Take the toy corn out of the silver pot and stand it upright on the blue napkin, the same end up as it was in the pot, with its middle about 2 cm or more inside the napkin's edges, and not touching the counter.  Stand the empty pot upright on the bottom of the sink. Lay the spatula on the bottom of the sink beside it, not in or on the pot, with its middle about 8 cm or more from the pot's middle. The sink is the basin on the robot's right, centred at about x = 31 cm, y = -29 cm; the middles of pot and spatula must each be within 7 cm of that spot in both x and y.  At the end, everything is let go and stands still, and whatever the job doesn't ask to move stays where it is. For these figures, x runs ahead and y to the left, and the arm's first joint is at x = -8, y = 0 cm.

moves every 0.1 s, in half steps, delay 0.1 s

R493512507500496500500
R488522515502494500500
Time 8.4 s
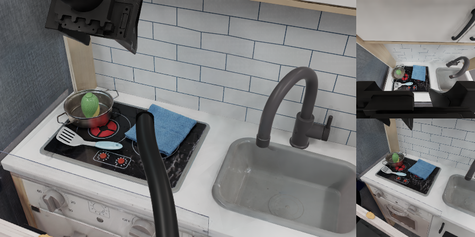C539 R477575386528566569593499463074

R475546530502488500489
R464574539502482500489
R465580531498484500500
R464584535498482500496
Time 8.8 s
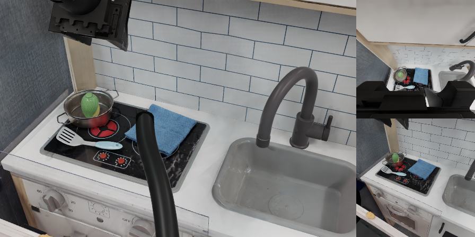C539 R473580390525564573595499468065

R465582545500480500490
R463588549500480500500
R459602548496478502496
R457606546496476502493
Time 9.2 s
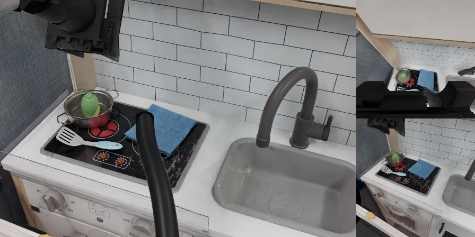C539 R469588397520561576597499475049

R458598544498476500500
R456598544500476500500
R458592542500476500500
R460588538500478500500
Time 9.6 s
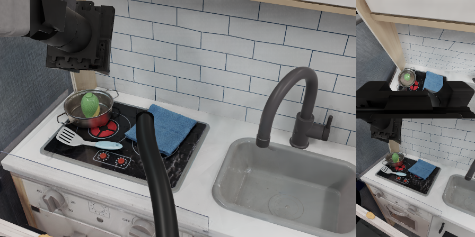C539 R463599404513560579599499485050

R467576527498482500500
R470570519498484502500
R473564513496484502500
R475566508494486501500
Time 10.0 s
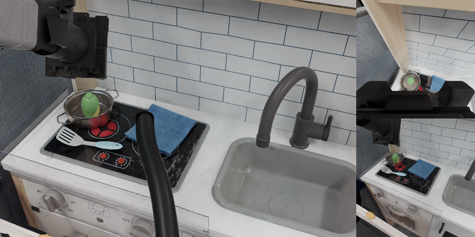C539 R460604410508557582600499491050

R474568501492486501500
R474566495490488501500
R477566494490488501500
R479566492490490501500
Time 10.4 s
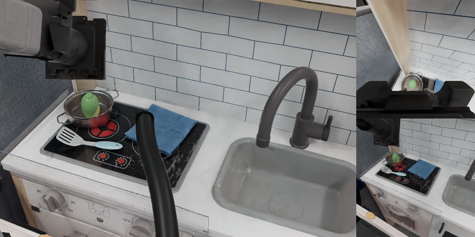C539 R458606413506555583600498494050

R479568490488490501500
R479566488488490501500
R481562486486490503500
R484558482486492503500
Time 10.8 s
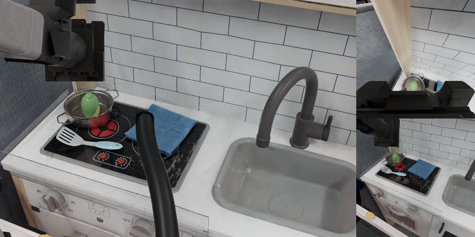C539 R457608414505554584600498496050

R486556481486492503500
R486552481486494501500
R486552481486494501500
R488554479486494501500
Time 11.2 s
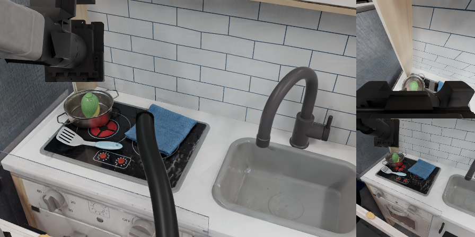C539 R457609414504554584600498497050

R488550479488494501500
R492534483490496501500
R495512493
R498496502
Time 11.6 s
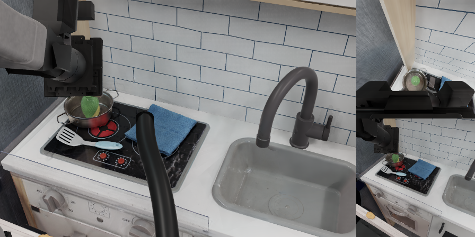C539 R456616411502560580600499499050

R500494502
R502494502
R502494502
R502496502
R502494502
R502496502
R502496502
R502496502
R502496502
R501506512
R502518522
R503532534502500502500
R502536540
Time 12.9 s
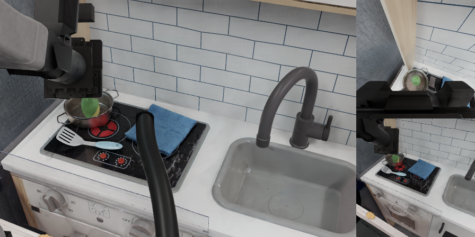C539 R455619412501562579600499499050

R502528542506498501500
R502506538510500501500
R502496540512500499500
R502496538512500499500
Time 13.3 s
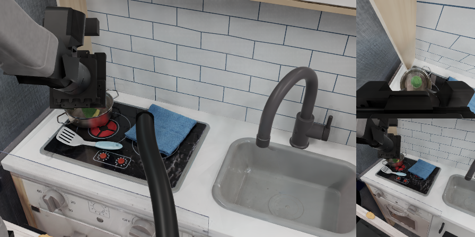C539 R455625415500563578600500500050

R500502536510500499500
R501506530508500501500
R499504526508500501500
R499502528508500499500
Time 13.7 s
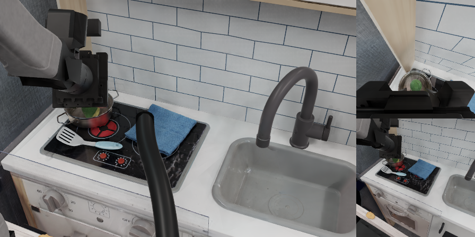C539 R456627417500562578600500500050

R499502530508500499500
R499500528508500499500
R500498524508500501500
R500494518508500501500
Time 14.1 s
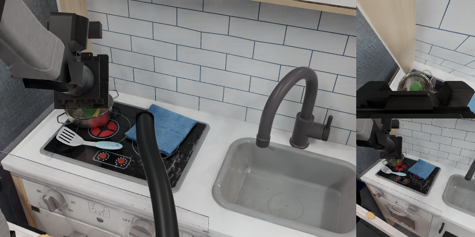C539 R456629419500562579600500500050

R498492518508500501500
R498492516506500501500
R499494514
R499494512
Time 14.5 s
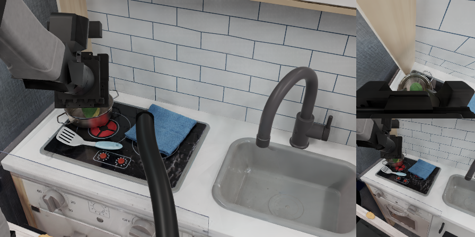C539 R456628420500561580600500500050

R499496508
R499498506
hold
hold
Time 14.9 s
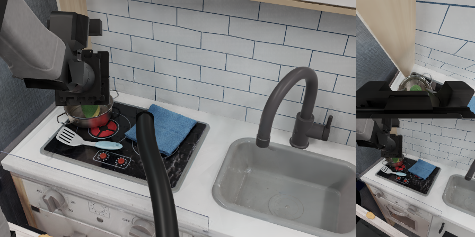C539 R456628421500559581600499500050

hold
hold
R498500498500500500460
R498500498500500500460
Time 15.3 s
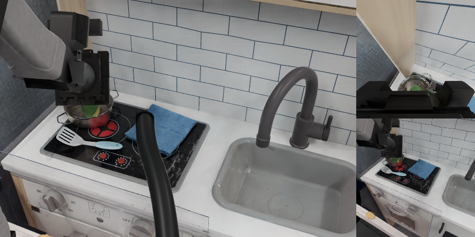C539 R456628422500559581600499500037

R498500498500500500463
R500500498500502500471
R500500498500502500472
R502500498500502500472
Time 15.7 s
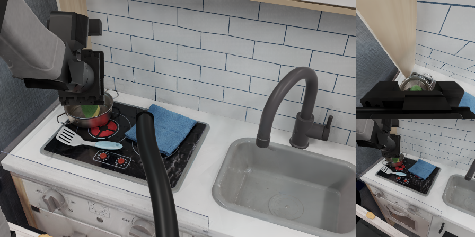C539 R455628422500559581600500501029

R502492498
R502482496
R503462494
R503440492
R503422486
R504408484
R503428486
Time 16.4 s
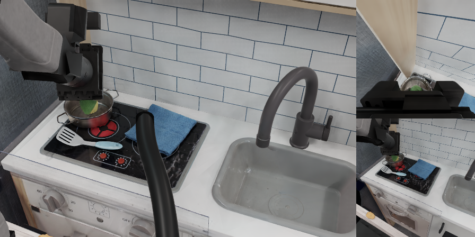C539 R455621421500559581600500501029

R503458486
R504486482
R502494480492502499490
R504492484
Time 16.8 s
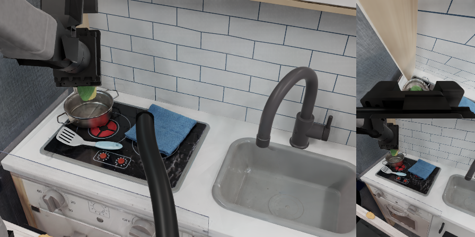C539 R455617421500558581600500501029

R503488486
R505486490
R504482496
R504486500
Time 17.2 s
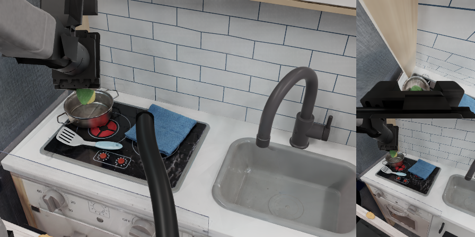C539 R455616419500560580600500501029

R504494502
R504498502
hold
hold
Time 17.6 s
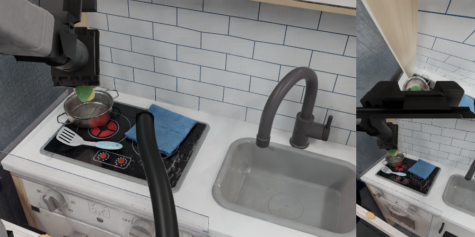C539 R455615419500560580600500501029

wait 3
R518502496
R533502491
R558502482
R579502474
R571502471
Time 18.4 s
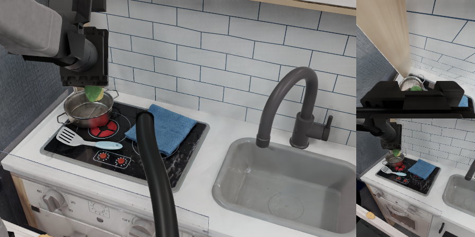C539 R464615418504559581600499496029

R564506466500490502490
R556512465498488502490
R558516461498486504490
R562522460496488504490
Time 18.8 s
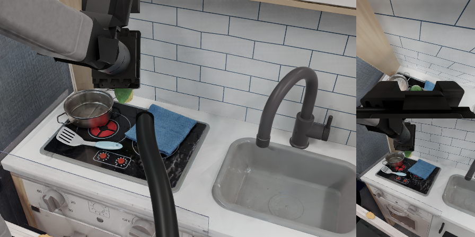C539 R478614415506558581600498494029

R560526464496486504490
R549528469496486504490
R524526482498486504490
R511538489498486504490
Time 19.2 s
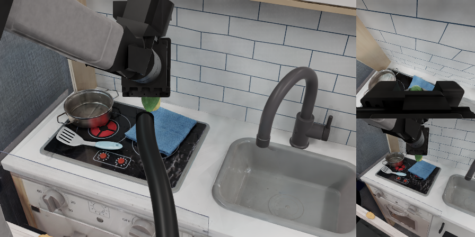C539 R490614409506558581600498494029

R507550493495486506490
R509556491495488506490
R515556491495492506490
R508540497500492504490
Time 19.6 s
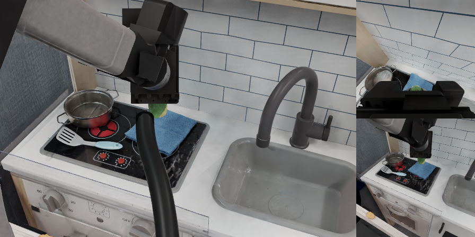C539 R492618408504560580600499496029

R500538502502492504490
R496538504502492502490
R496544504502492502490
R494548499500494502490
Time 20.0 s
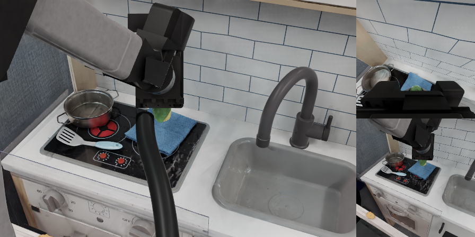C539 R493619408503559581600499497029

R492554497500494504490
R491554493498494504490
R489552491497494506490
R487550487495494506490
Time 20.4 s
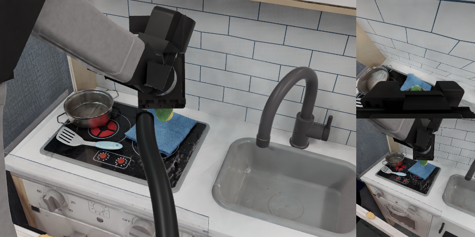C539 R494620409504558581600498497029

R487546487495494506490
R487546487495494506490
R485546487495494506490
R487542487495494506490
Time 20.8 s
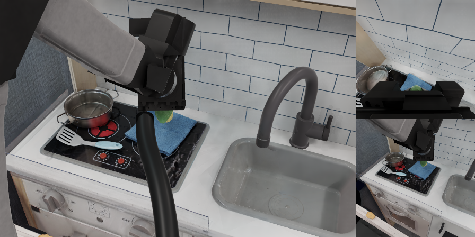C539 R493623409502558581600499498029

R493526491498496504490
R498504500
hold
hold
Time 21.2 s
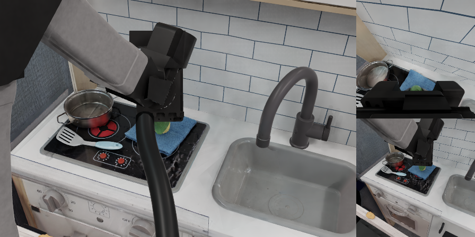C539 R492626408500559581600500500028

hold
hold
R500500500498500500528
R500500500500500500528
R500500500498500500526
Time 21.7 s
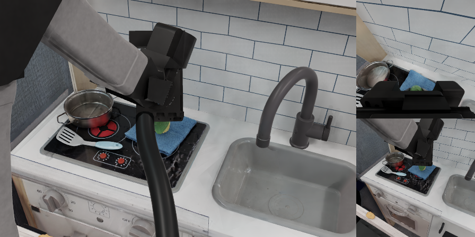C539 R492626408500559581600500500049

R500500500498500500506
hold
hold
hold
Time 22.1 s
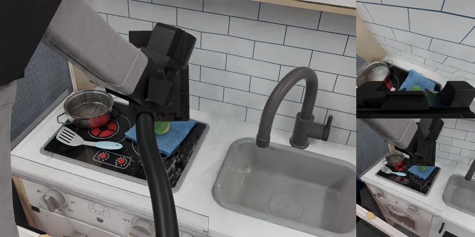C539 R492626408500559581600500500055

hold
R501486490
R500470478
R502442460500502502500
R503412446
R493406451504512502492
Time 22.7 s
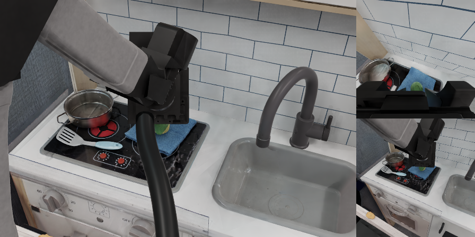C539 R493622403500561579600501499055

R476424461499518506492
R455464471490530515490
R444494472484542521500
R440506478482550524489
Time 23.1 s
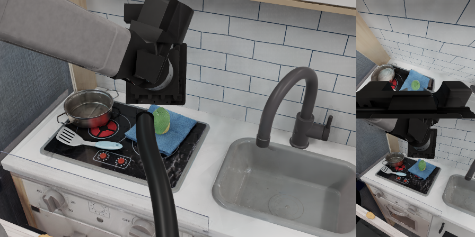C539 R489612401506560580600503490035

R446502481484556523500
R457496486488560521489
R461494488490562519500
R463494488492564519492
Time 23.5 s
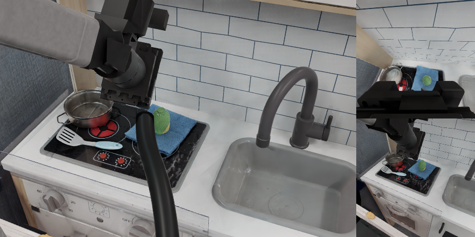C539 R480614401515568572595511470024

R463494492492564519500
R464490497496566520500
R466486501498566518500
R469480509500566518500
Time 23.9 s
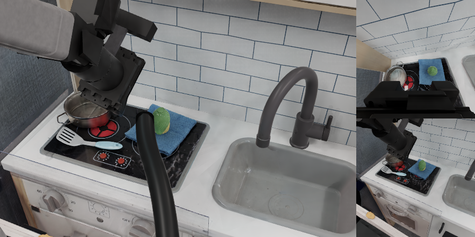C539 R472617400525575562583517446024

R469480513500566516500
R468488515500566518500
R467498509498564518500
R480502500499550514500
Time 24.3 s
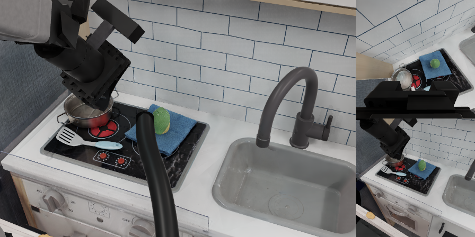C539 R465616402534577554565523427024

R484500500499546510500
R486496503501542508500
R483492510501540508500
R485490509503532506500
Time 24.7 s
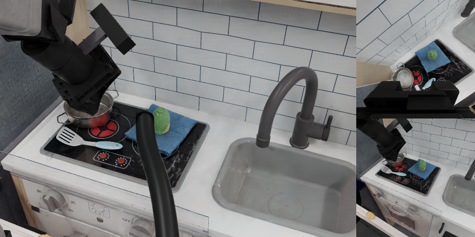C539 R461618401538581545550524416024

R489490507503530506500
R489492505504528504500
R487492509504528504500
R485490511504526504500
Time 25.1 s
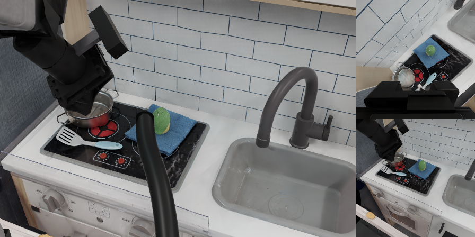C539 R459618401540582541539525411024

R489490511504524504500
R495488510504518502500
R501488506504514500500
R501488506504510498500
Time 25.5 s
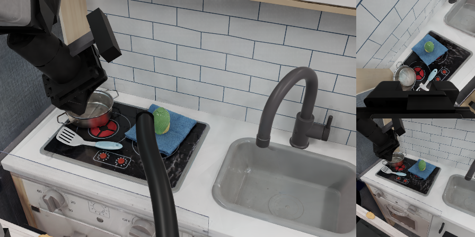C539 R458618402541583538532526409024

R501488508504508498500
R501488508504506496500
R501488508504504498500
R501492506
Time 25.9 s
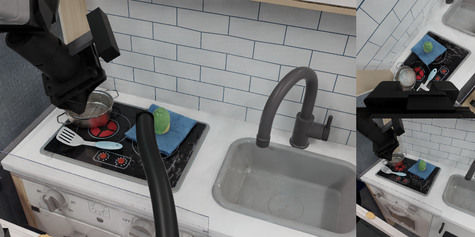C539 R458617402542582538530527408024

R502496502
hold
hold
hold
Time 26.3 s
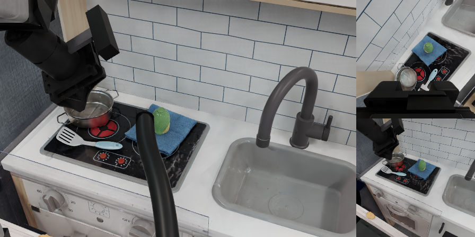C539 R458617403543582538529527408024

R506514505
R509528507498498504500
R515546513
R516552520499498506500
R516548522501496506500
R510534517503494506500
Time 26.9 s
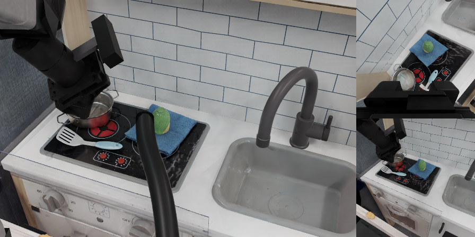C539 R460623404543584534528524407024

R505528515505494507500
R503528512505494507500
R503532510503494506500
R506538505500494504500
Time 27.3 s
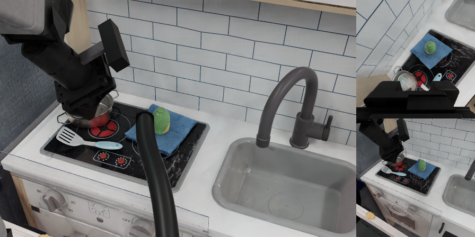C539 R461625406542583537528527408024

R504536500500494504500
R504534498500494504500
R504534498499496506500
R504532498499496506500
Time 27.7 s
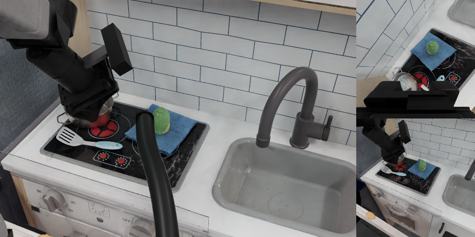C539 R462627408542583537528527408024

R500530496499496506500
R499524494500494504500
R499520494500494504500
R499520492500494504500
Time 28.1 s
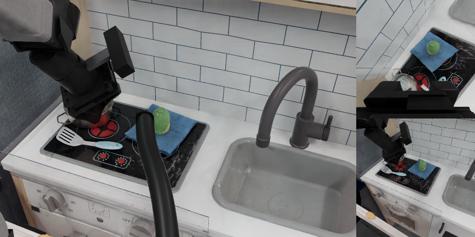C539 R462629408542583537528527408024

R499520492500494504500
R499518492498496504500
R498508498
R500502502
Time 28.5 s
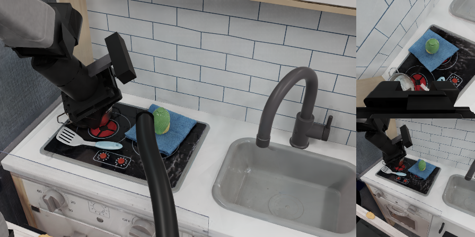C539 R462631407540584537529526408024

hold
hold
hold
hold
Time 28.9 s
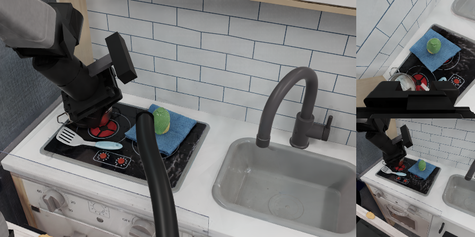C539 R462631407540584538530527408024

hold
R500502498500500500476
R500502498500500500476
R500502498500500500488
hold
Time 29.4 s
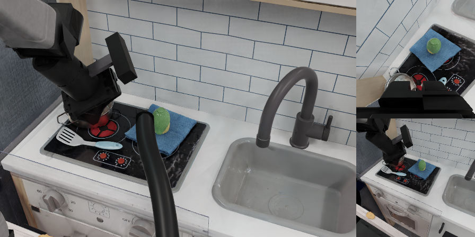C539 R462631407540584538530527409003

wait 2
R503492494
R503484492
R503466486
R506446482
R505430474
R502414476
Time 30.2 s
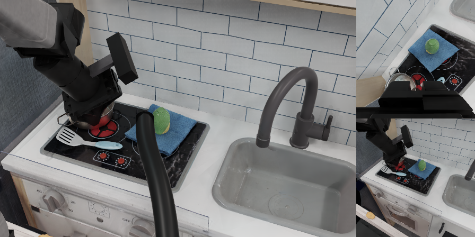C539 R463630405540585535529524408003

R499422490
R498436500506500501497
R499450508506500501497
R499454512508500501497
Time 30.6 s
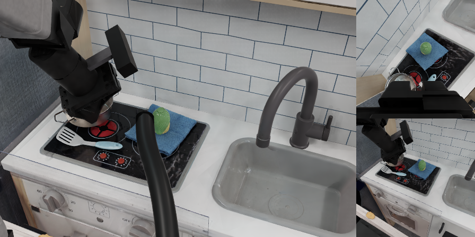C539 R463626401540586533529523407003

R500452518510500499497
R500450520512500499497
R500454520512500499497
R500462518510500499497
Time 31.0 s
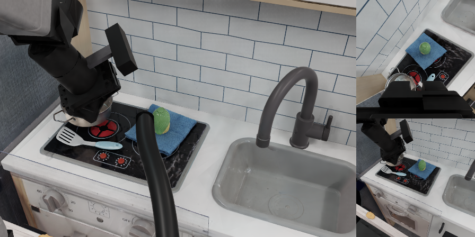C539 R463623402540585535529524408003

R499480510
hold
R499510494
R499510494
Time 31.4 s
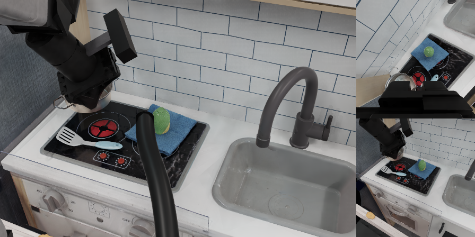C539 R463619404540584538529527408003

R498508496
R498508496
R498508496
R498508496
R500508496
R500508496
R500508496
R512504483498496500497
R527502470498494502497
R547496452500488502497
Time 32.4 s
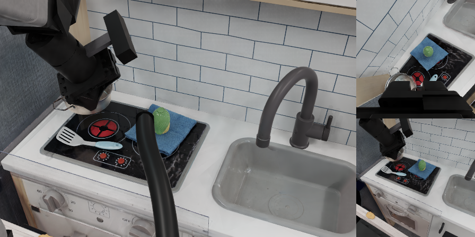C539 R464621402539585536530525408003

R561480450504484500497
R563470454508480501497
R560468462510476499497
R558474463510474501497
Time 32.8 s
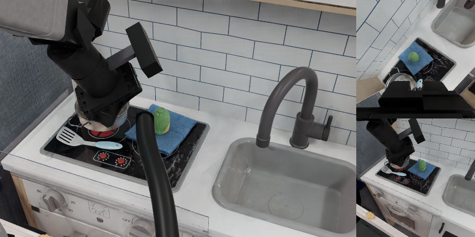C539 R475619391537586535533523408003

R558478457506472501497
R541484472506476501497
R541486472506476499497
R544488464506474501497
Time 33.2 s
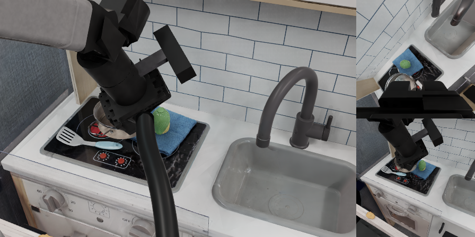C539 R484617384533586538539524411003

R557490455504474500497
R549488467504480498497
R545494468504478498497
R545498468502476502497
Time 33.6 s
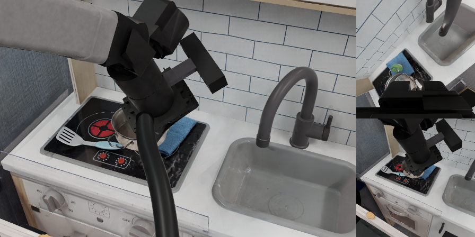C539 R493617377530587540544524414003

R558500461502474502497
R551502467500480502497
R551506473498478502497
R555508475498476504497
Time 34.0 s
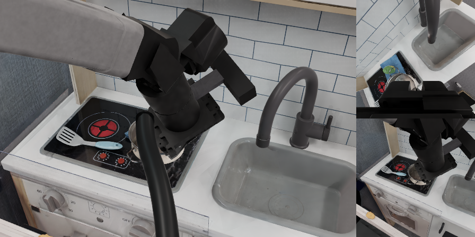C539 R502618369526587541549525416003

R567510470498476504497
R559508474498482502497
R557510473498480502497
R557512473498478504497
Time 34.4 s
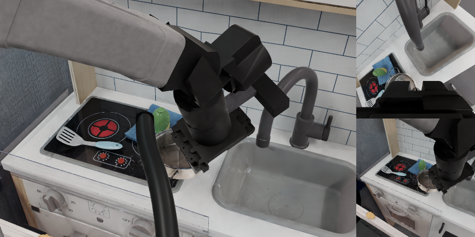C539 R511620364523588541554523419003

R569514471495478506497
R559512474498484504497
R559512476496482504497
R559514476496480504497
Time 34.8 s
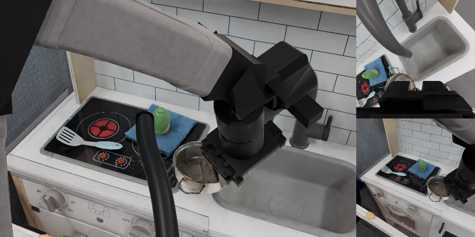C539 R521622359519590540558522422003

R573520473495478506497
R559518476498484504497
R560518484498484504497
R561520496497482506497
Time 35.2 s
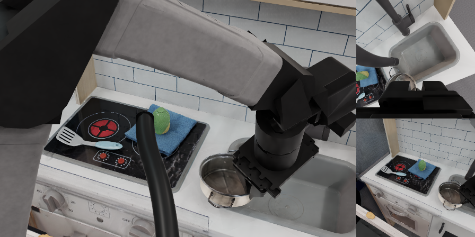C539 R532624354516591539563521425003

R564520504500482504497
R566522521504482502497
R559522532506482505497
R558520544508480505497
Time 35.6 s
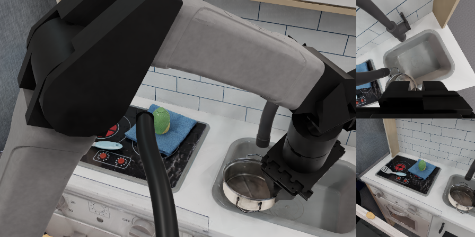C539 R543627358513591540568521430003

R555530554514474501497
R547538557518466502497
R526534543516472504497
R518548542516466506497
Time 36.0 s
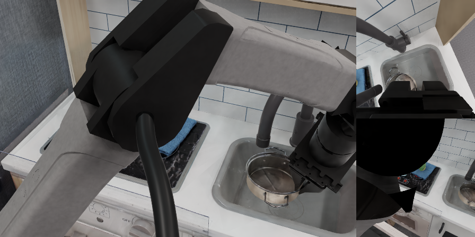C539 R553631365510587547576524440003

R508554539516462506497
R511548535516466504497
R499554528512466505497
R490550521508470505497
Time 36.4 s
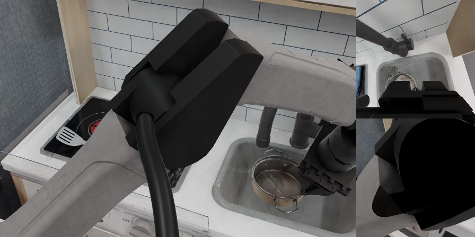C539 R555637369501585553584528453003

R494546522506472505497
R492542517504476504497
R492538517504482504497
R489534513504486504497
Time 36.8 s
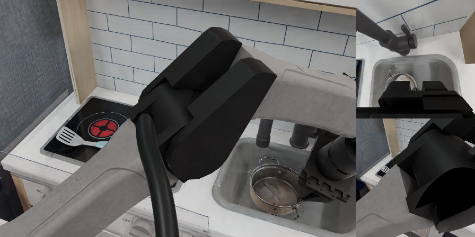C539 R555642370496584554588529462003

R489532511504490504497
R491534511502492502497
R493538511502494504497
R493542511502494504497
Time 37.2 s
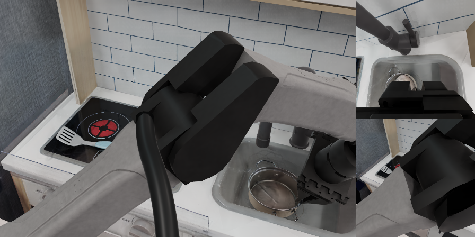C539 R554643371494584555589529465003

R493542511502496504497
R495534512
R497526514
R497524514
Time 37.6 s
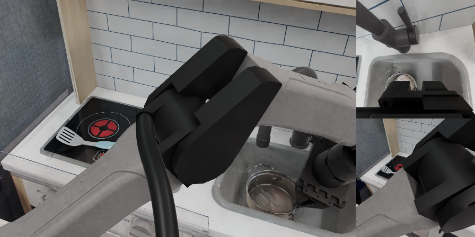C539 R554646370493584554589530465003

R497524514
R497524512
R495524510
R495518506
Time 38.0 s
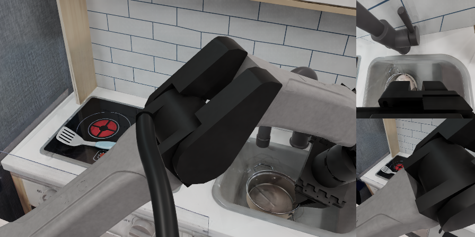C539 R554647372492583555589531466003

R500508502
R500506500
R500504500
R500504498
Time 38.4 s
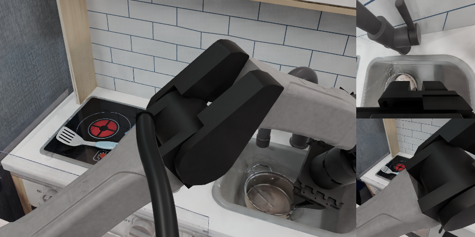C539 R553648372492583556589531467004

R500504498
R500504498
R500504498
R500504498
R500504498
R500504498
R500504498
R500504498498500500525
R500504498498500500525
R500504498500500500522
R504492500
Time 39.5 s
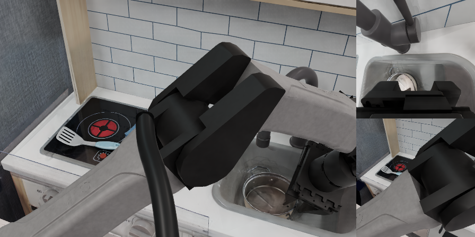C539 R553649372491583555589532467029

R504494498
R504494498
R504494498
R505478488
R504462476
R498432456
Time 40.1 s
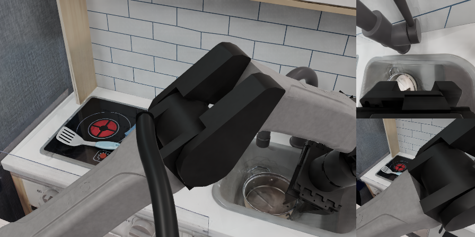C539 R553649372491583556589532468029

R492402437500498500500
R470382421502490498500
R450368415507482495500
R426380431509474493508
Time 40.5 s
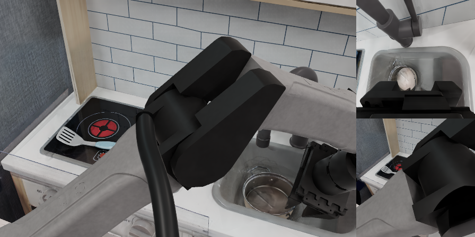C539 R551642363489583555591531471029

R412400453511466491508
R414424472513466493505
R407436481511462493500
R407440489511460493500
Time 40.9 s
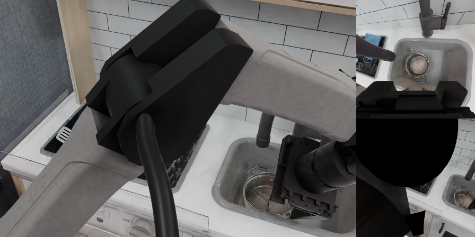C539 R539633356484582555595527487036

R414442494511466493500
R406444499509462495500
R407446505509458493500
R425450509509466493500
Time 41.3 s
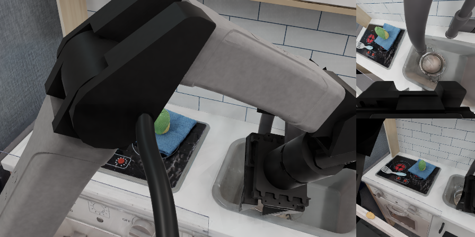C539 R526630355477582553597524506036

R426450515507464493500
R426454521505460490500
R417458526505454490500
R413460530503450490500
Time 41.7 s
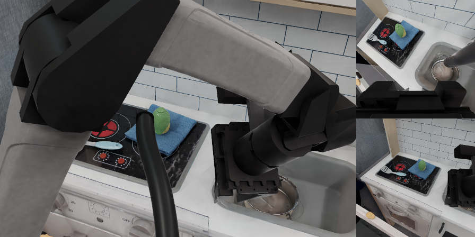C539 R516627359469582549594519526036

R417462528501450488500
R423464525499450488500
R425466523499452488500
R427468523499452488500
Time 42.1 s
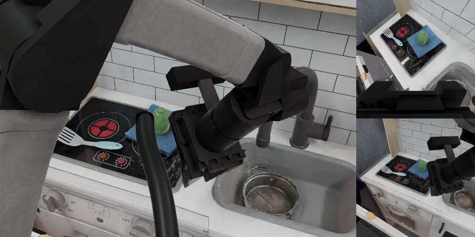C539 R504625367462583540585514551036

R427468523499452488500
R427468523499452488500
R429468523499452488500
R430468521499452488500
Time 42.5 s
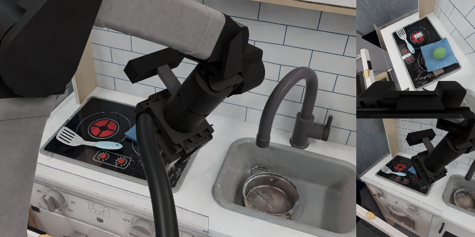C539 R493625374457585530568509572036

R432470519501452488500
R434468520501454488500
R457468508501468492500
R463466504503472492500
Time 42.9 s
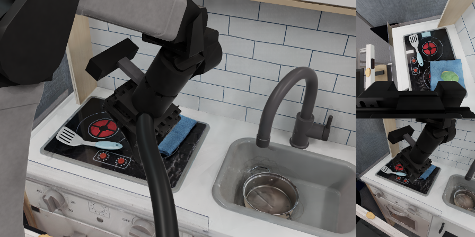C539 R482625379455587519548506587036

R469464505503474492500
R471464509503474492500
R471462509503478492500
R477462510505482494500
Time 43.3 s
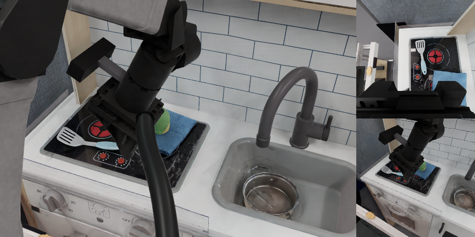C539 R477625381455588513536505593036

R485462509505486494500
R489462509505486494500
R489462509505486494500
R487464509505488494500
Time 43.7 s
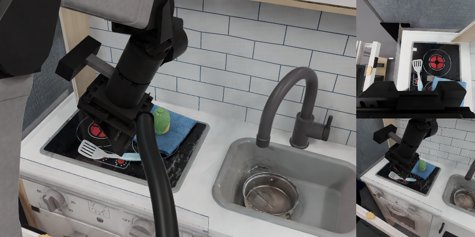C539 R474624383455589511529503596036

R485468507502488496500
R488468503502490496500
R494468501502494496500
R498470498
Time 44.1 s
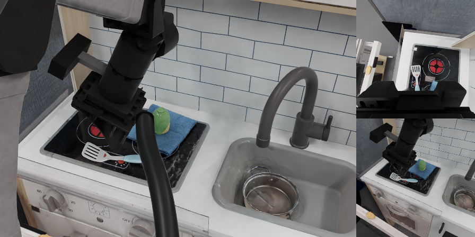C539 R472624384456589509524502597036

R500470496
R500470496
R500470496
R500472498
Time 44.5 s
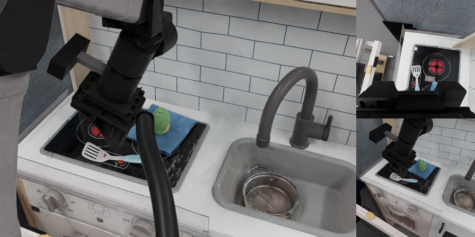C539 R472623384456589508524503597036

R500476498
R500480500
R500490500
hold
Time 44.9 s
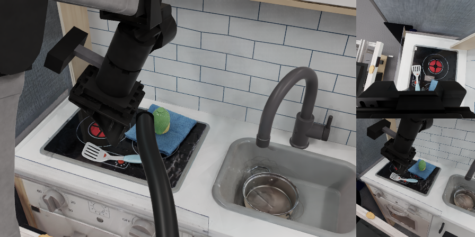C539 R472620384457590509524501597036

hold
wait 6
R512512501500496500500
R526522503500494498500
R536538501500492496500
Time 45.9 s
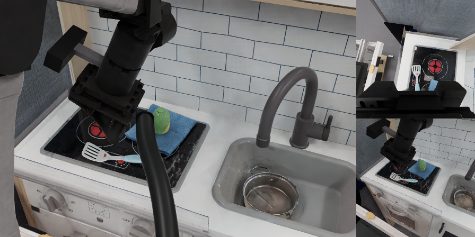C539 R472620384457590509522500598036

R542552502498492496500
R540556502498494496500
R532558505
R520554506
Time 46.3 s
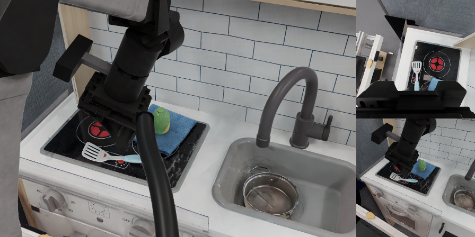C539 R476624384459591508518500598036

R512554501
R509556495
R505556490494502503500
R505556490494502503500
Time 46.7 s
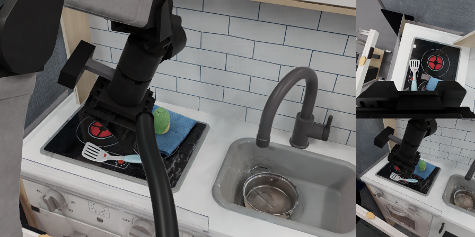C539 R477627385460591509517498599036

R505552490494502503500
R505550488494502503500
R505550488494502503500
R503546486494504503500
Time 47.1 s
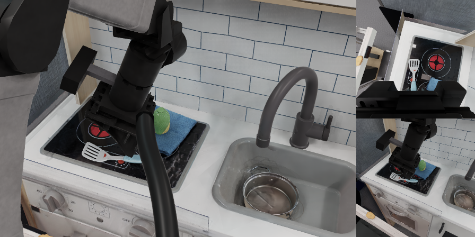C539 R478629386460591509516497599036

R503544486494504503500
R503540486494504503500
R503538486494504503500
R503536486494504503500
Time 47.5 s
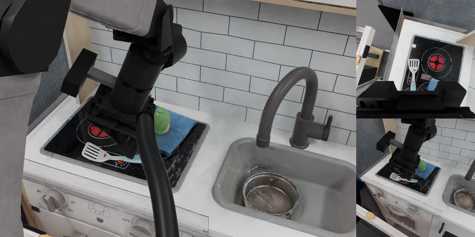C539 R478630386460591510516497599036

R502536484491504505500
R501532486493502505500
R503518492
R502506498
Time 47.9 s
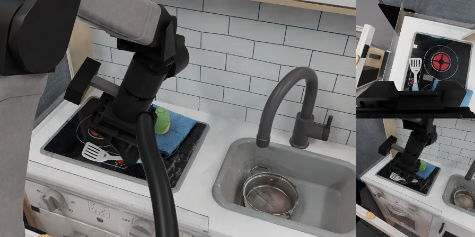C539 R478634384458591507518501598036

hold
hold
R500500500500500500463
R500500500500500500463
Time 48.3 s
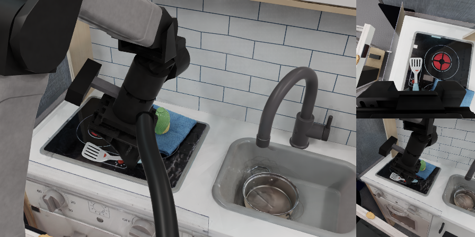C539 R478634384459591508517500598023

R498500496498500500477
R498500498498500500485
R498500498498500500485
R498500498498500500485
R498490498
R498480498
R500460496
R504442498
R511426493
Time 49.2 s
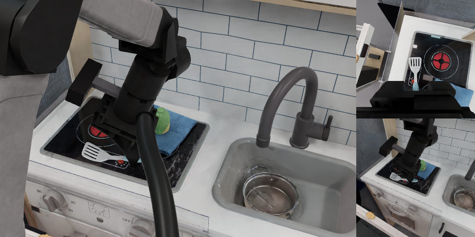C539 R478634383458590506517502598015

R523412492
R520424496506500497490
R512436497506500497490
R506446505509498495490
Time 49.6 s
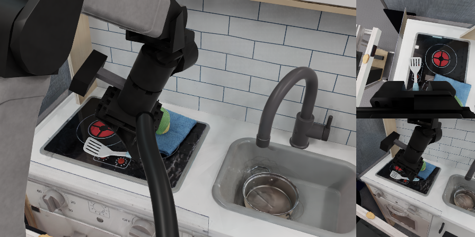C539 R480629381457590505519504598015

R503452510509498495490
R505452513511498493490
R505452515511498493490
R507456515511498495490
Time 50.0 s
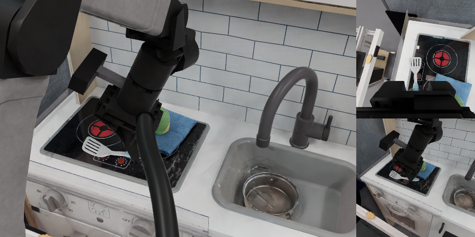C539 R480626381457590505519503598015

R505472511506498497490
R500492504
R496506496
R496508496
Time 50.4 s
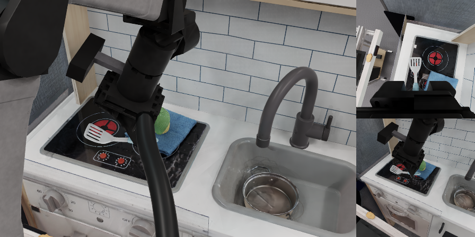C539 R481622383459591508518499598015

R498508498
R498508498
R498506498
R498506498
R498506498
R498506498
R500506498
R498506498
R509508491498506502490
R517508486498512502490
R535512471500524502490
R552514457500538504490
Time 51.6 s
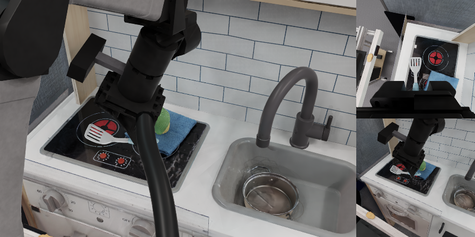C539 R483622381459591509521500598015

R563514448502548504490
R571506455506552503490
R572502465510552499490
R571496469512552499490
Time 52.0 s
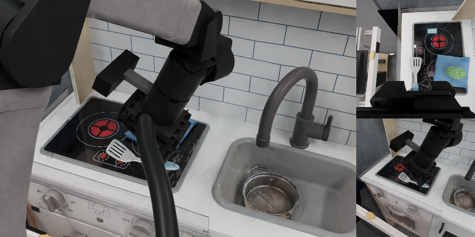C539 R494626370459590514544505590015

R571494471514554499490
R573494471514554497490
R573496469514554497490
R573496469514554497490
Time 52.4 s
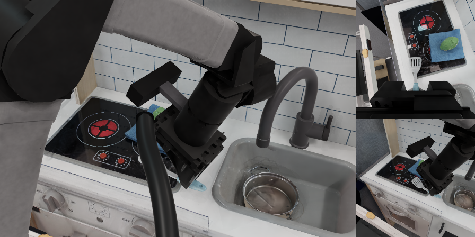C539 R506628363465590525566504575015

R573498471514554499490
R575500471514554499490
R577502473512554499490
R581506476512554499490
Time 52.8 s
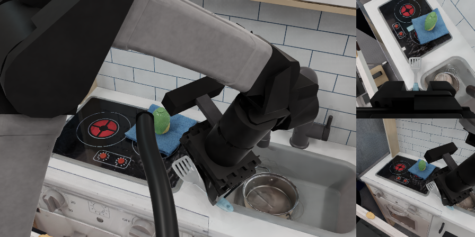C539 R517628355474590536583502555015

R586508482512554499490
R592510489512554497490
R595506497511556495490
R596504505511556495490
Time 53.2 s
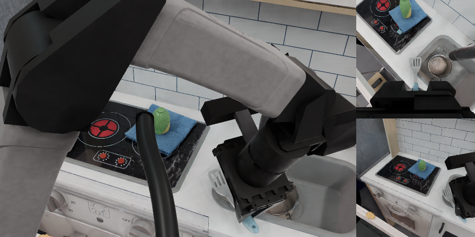C539 R528630349484590542595502532015

R597500513511556495490
R599496516509558495490
R597494519509558495490
R596492521507560495490
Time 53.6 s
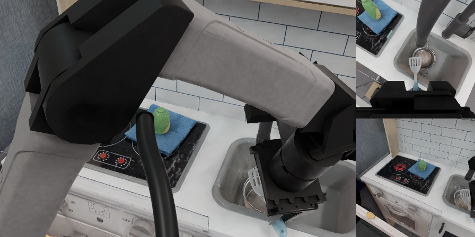C539 R540630350496589546600500507015

R594496527502560496490
R594498529500560498490
R587510539496560498490
R576520546492558499490
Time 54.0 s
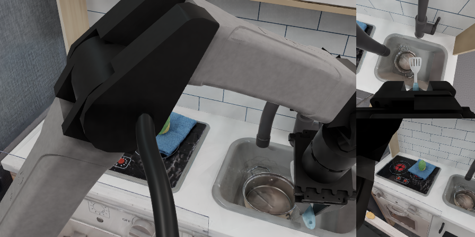C539 R554629353510589544598499480015

R555542550490552501490
R539560550488546503490
R523570534490538503490
R518570520492530503490
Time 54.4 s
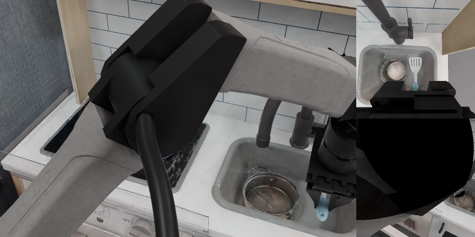C539 R559637360515592535592500461015

R519558512494524499490
R521546510496518496490
R523534516499514494490
R520530518501510494490
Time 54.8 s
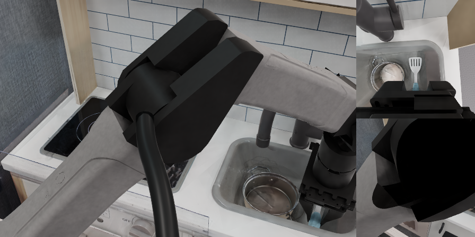C539 R559644359516594530588500453015

R516530518501506494490
R514530517503504494490
R515528515503504494490
R513532515502504496490
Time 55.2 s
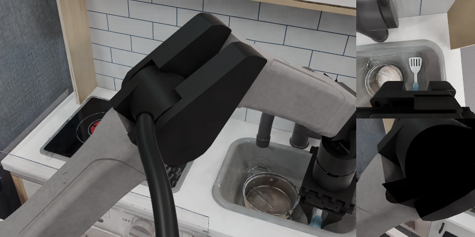C539 R560646360518594529588498452015

R507536513
R503534510
R503528510
R505520511
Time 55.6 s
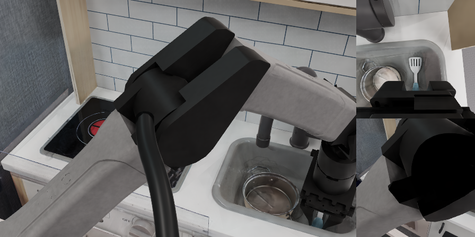C539 R561648360518594529588498452015

R503520510
R503520510
R503520510
R501518508
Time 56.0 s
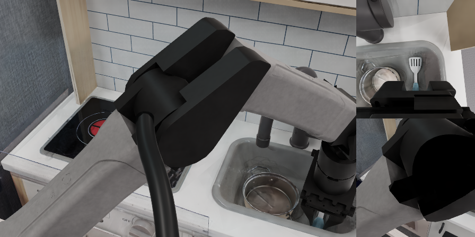C539 R561649361519594529587498451015

R499512506
R500504504
R498504502
R498504500
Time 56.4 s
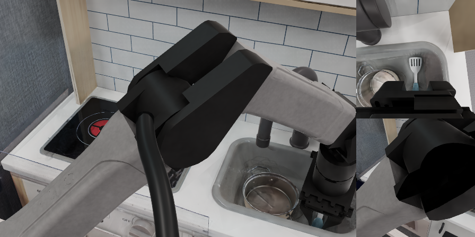C539 R562651362519593530587498451015

R496502498
R496502498
R496502498
R496502498
R496502498
R496502498
R496502498
R496502498500500502514
R496502498500500500512
R496502498500500500512
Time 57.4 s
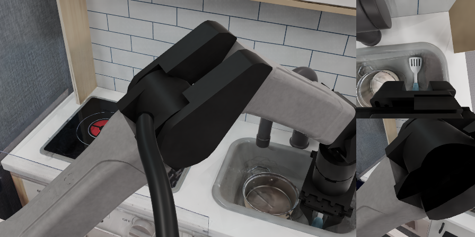C539 R561651362519594530587498451030

hold
R504496498
R504496498
R504496498
R504482498
R504468498
R502442496
R501414494
R490384475
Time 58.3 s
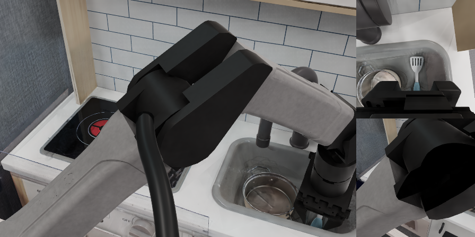C539 R560651361518594529587499450027

R484354458502502496500
R495364469505500490536
R489366451507504491536
R478380436507504493524
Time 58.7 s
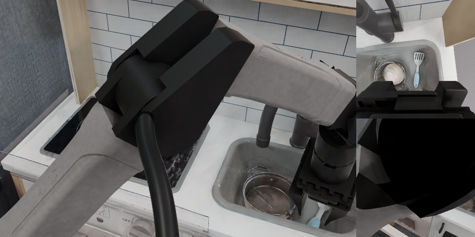C539 R558637358520593530586498450060

R463396428504506498509
R464396432506504497505
R480414462507502495500
R487434485506498497500
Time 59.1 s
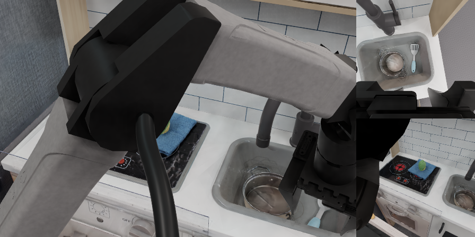C539 R554627346521594528584497445070

R494452499506496497500
R492462501506496499500
R494462503506496499500
R494462503506496499500
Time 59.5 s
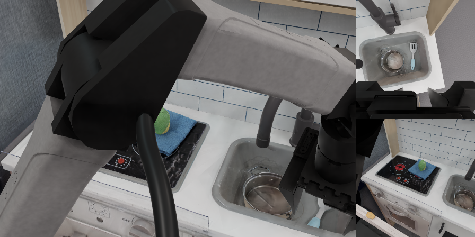C539 R553626346521594528584497446070

R495462506506496499500
R502464504506498497500
R506472505505500494500
R510484503
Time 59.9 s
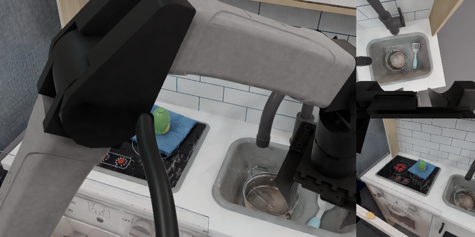C539 R551622346520593530585499447070

R512492501
R510496501
R510498501
R506502499
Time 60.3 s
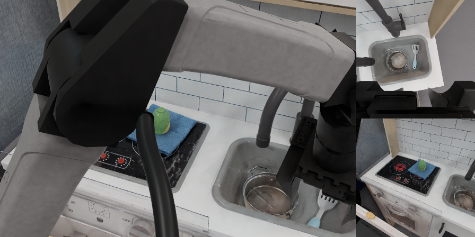C539 R552621346522593531585498447070

R504504498
R502504498
R502504500
R502504500
R502504500
R502504500
R502504500
R502504500
R502504500
R502504500
R502504500
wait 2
R500504500
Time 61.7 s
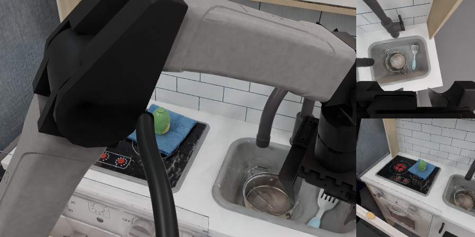C539 R553621346522592531585497447070

hold
R498504500
R498504500
R498504500
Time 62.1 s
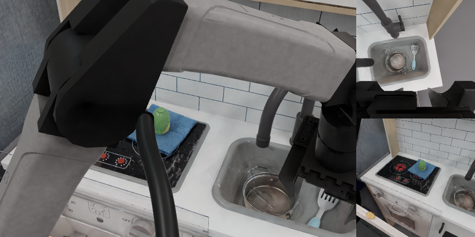C539 R553621346523592531585497447070

R498504500
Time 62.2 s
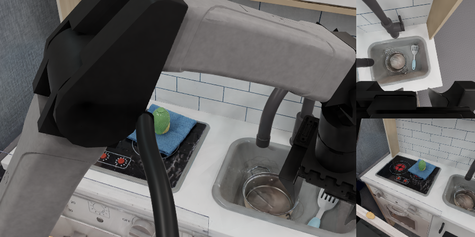C539 R553621346523592531585497447070

done
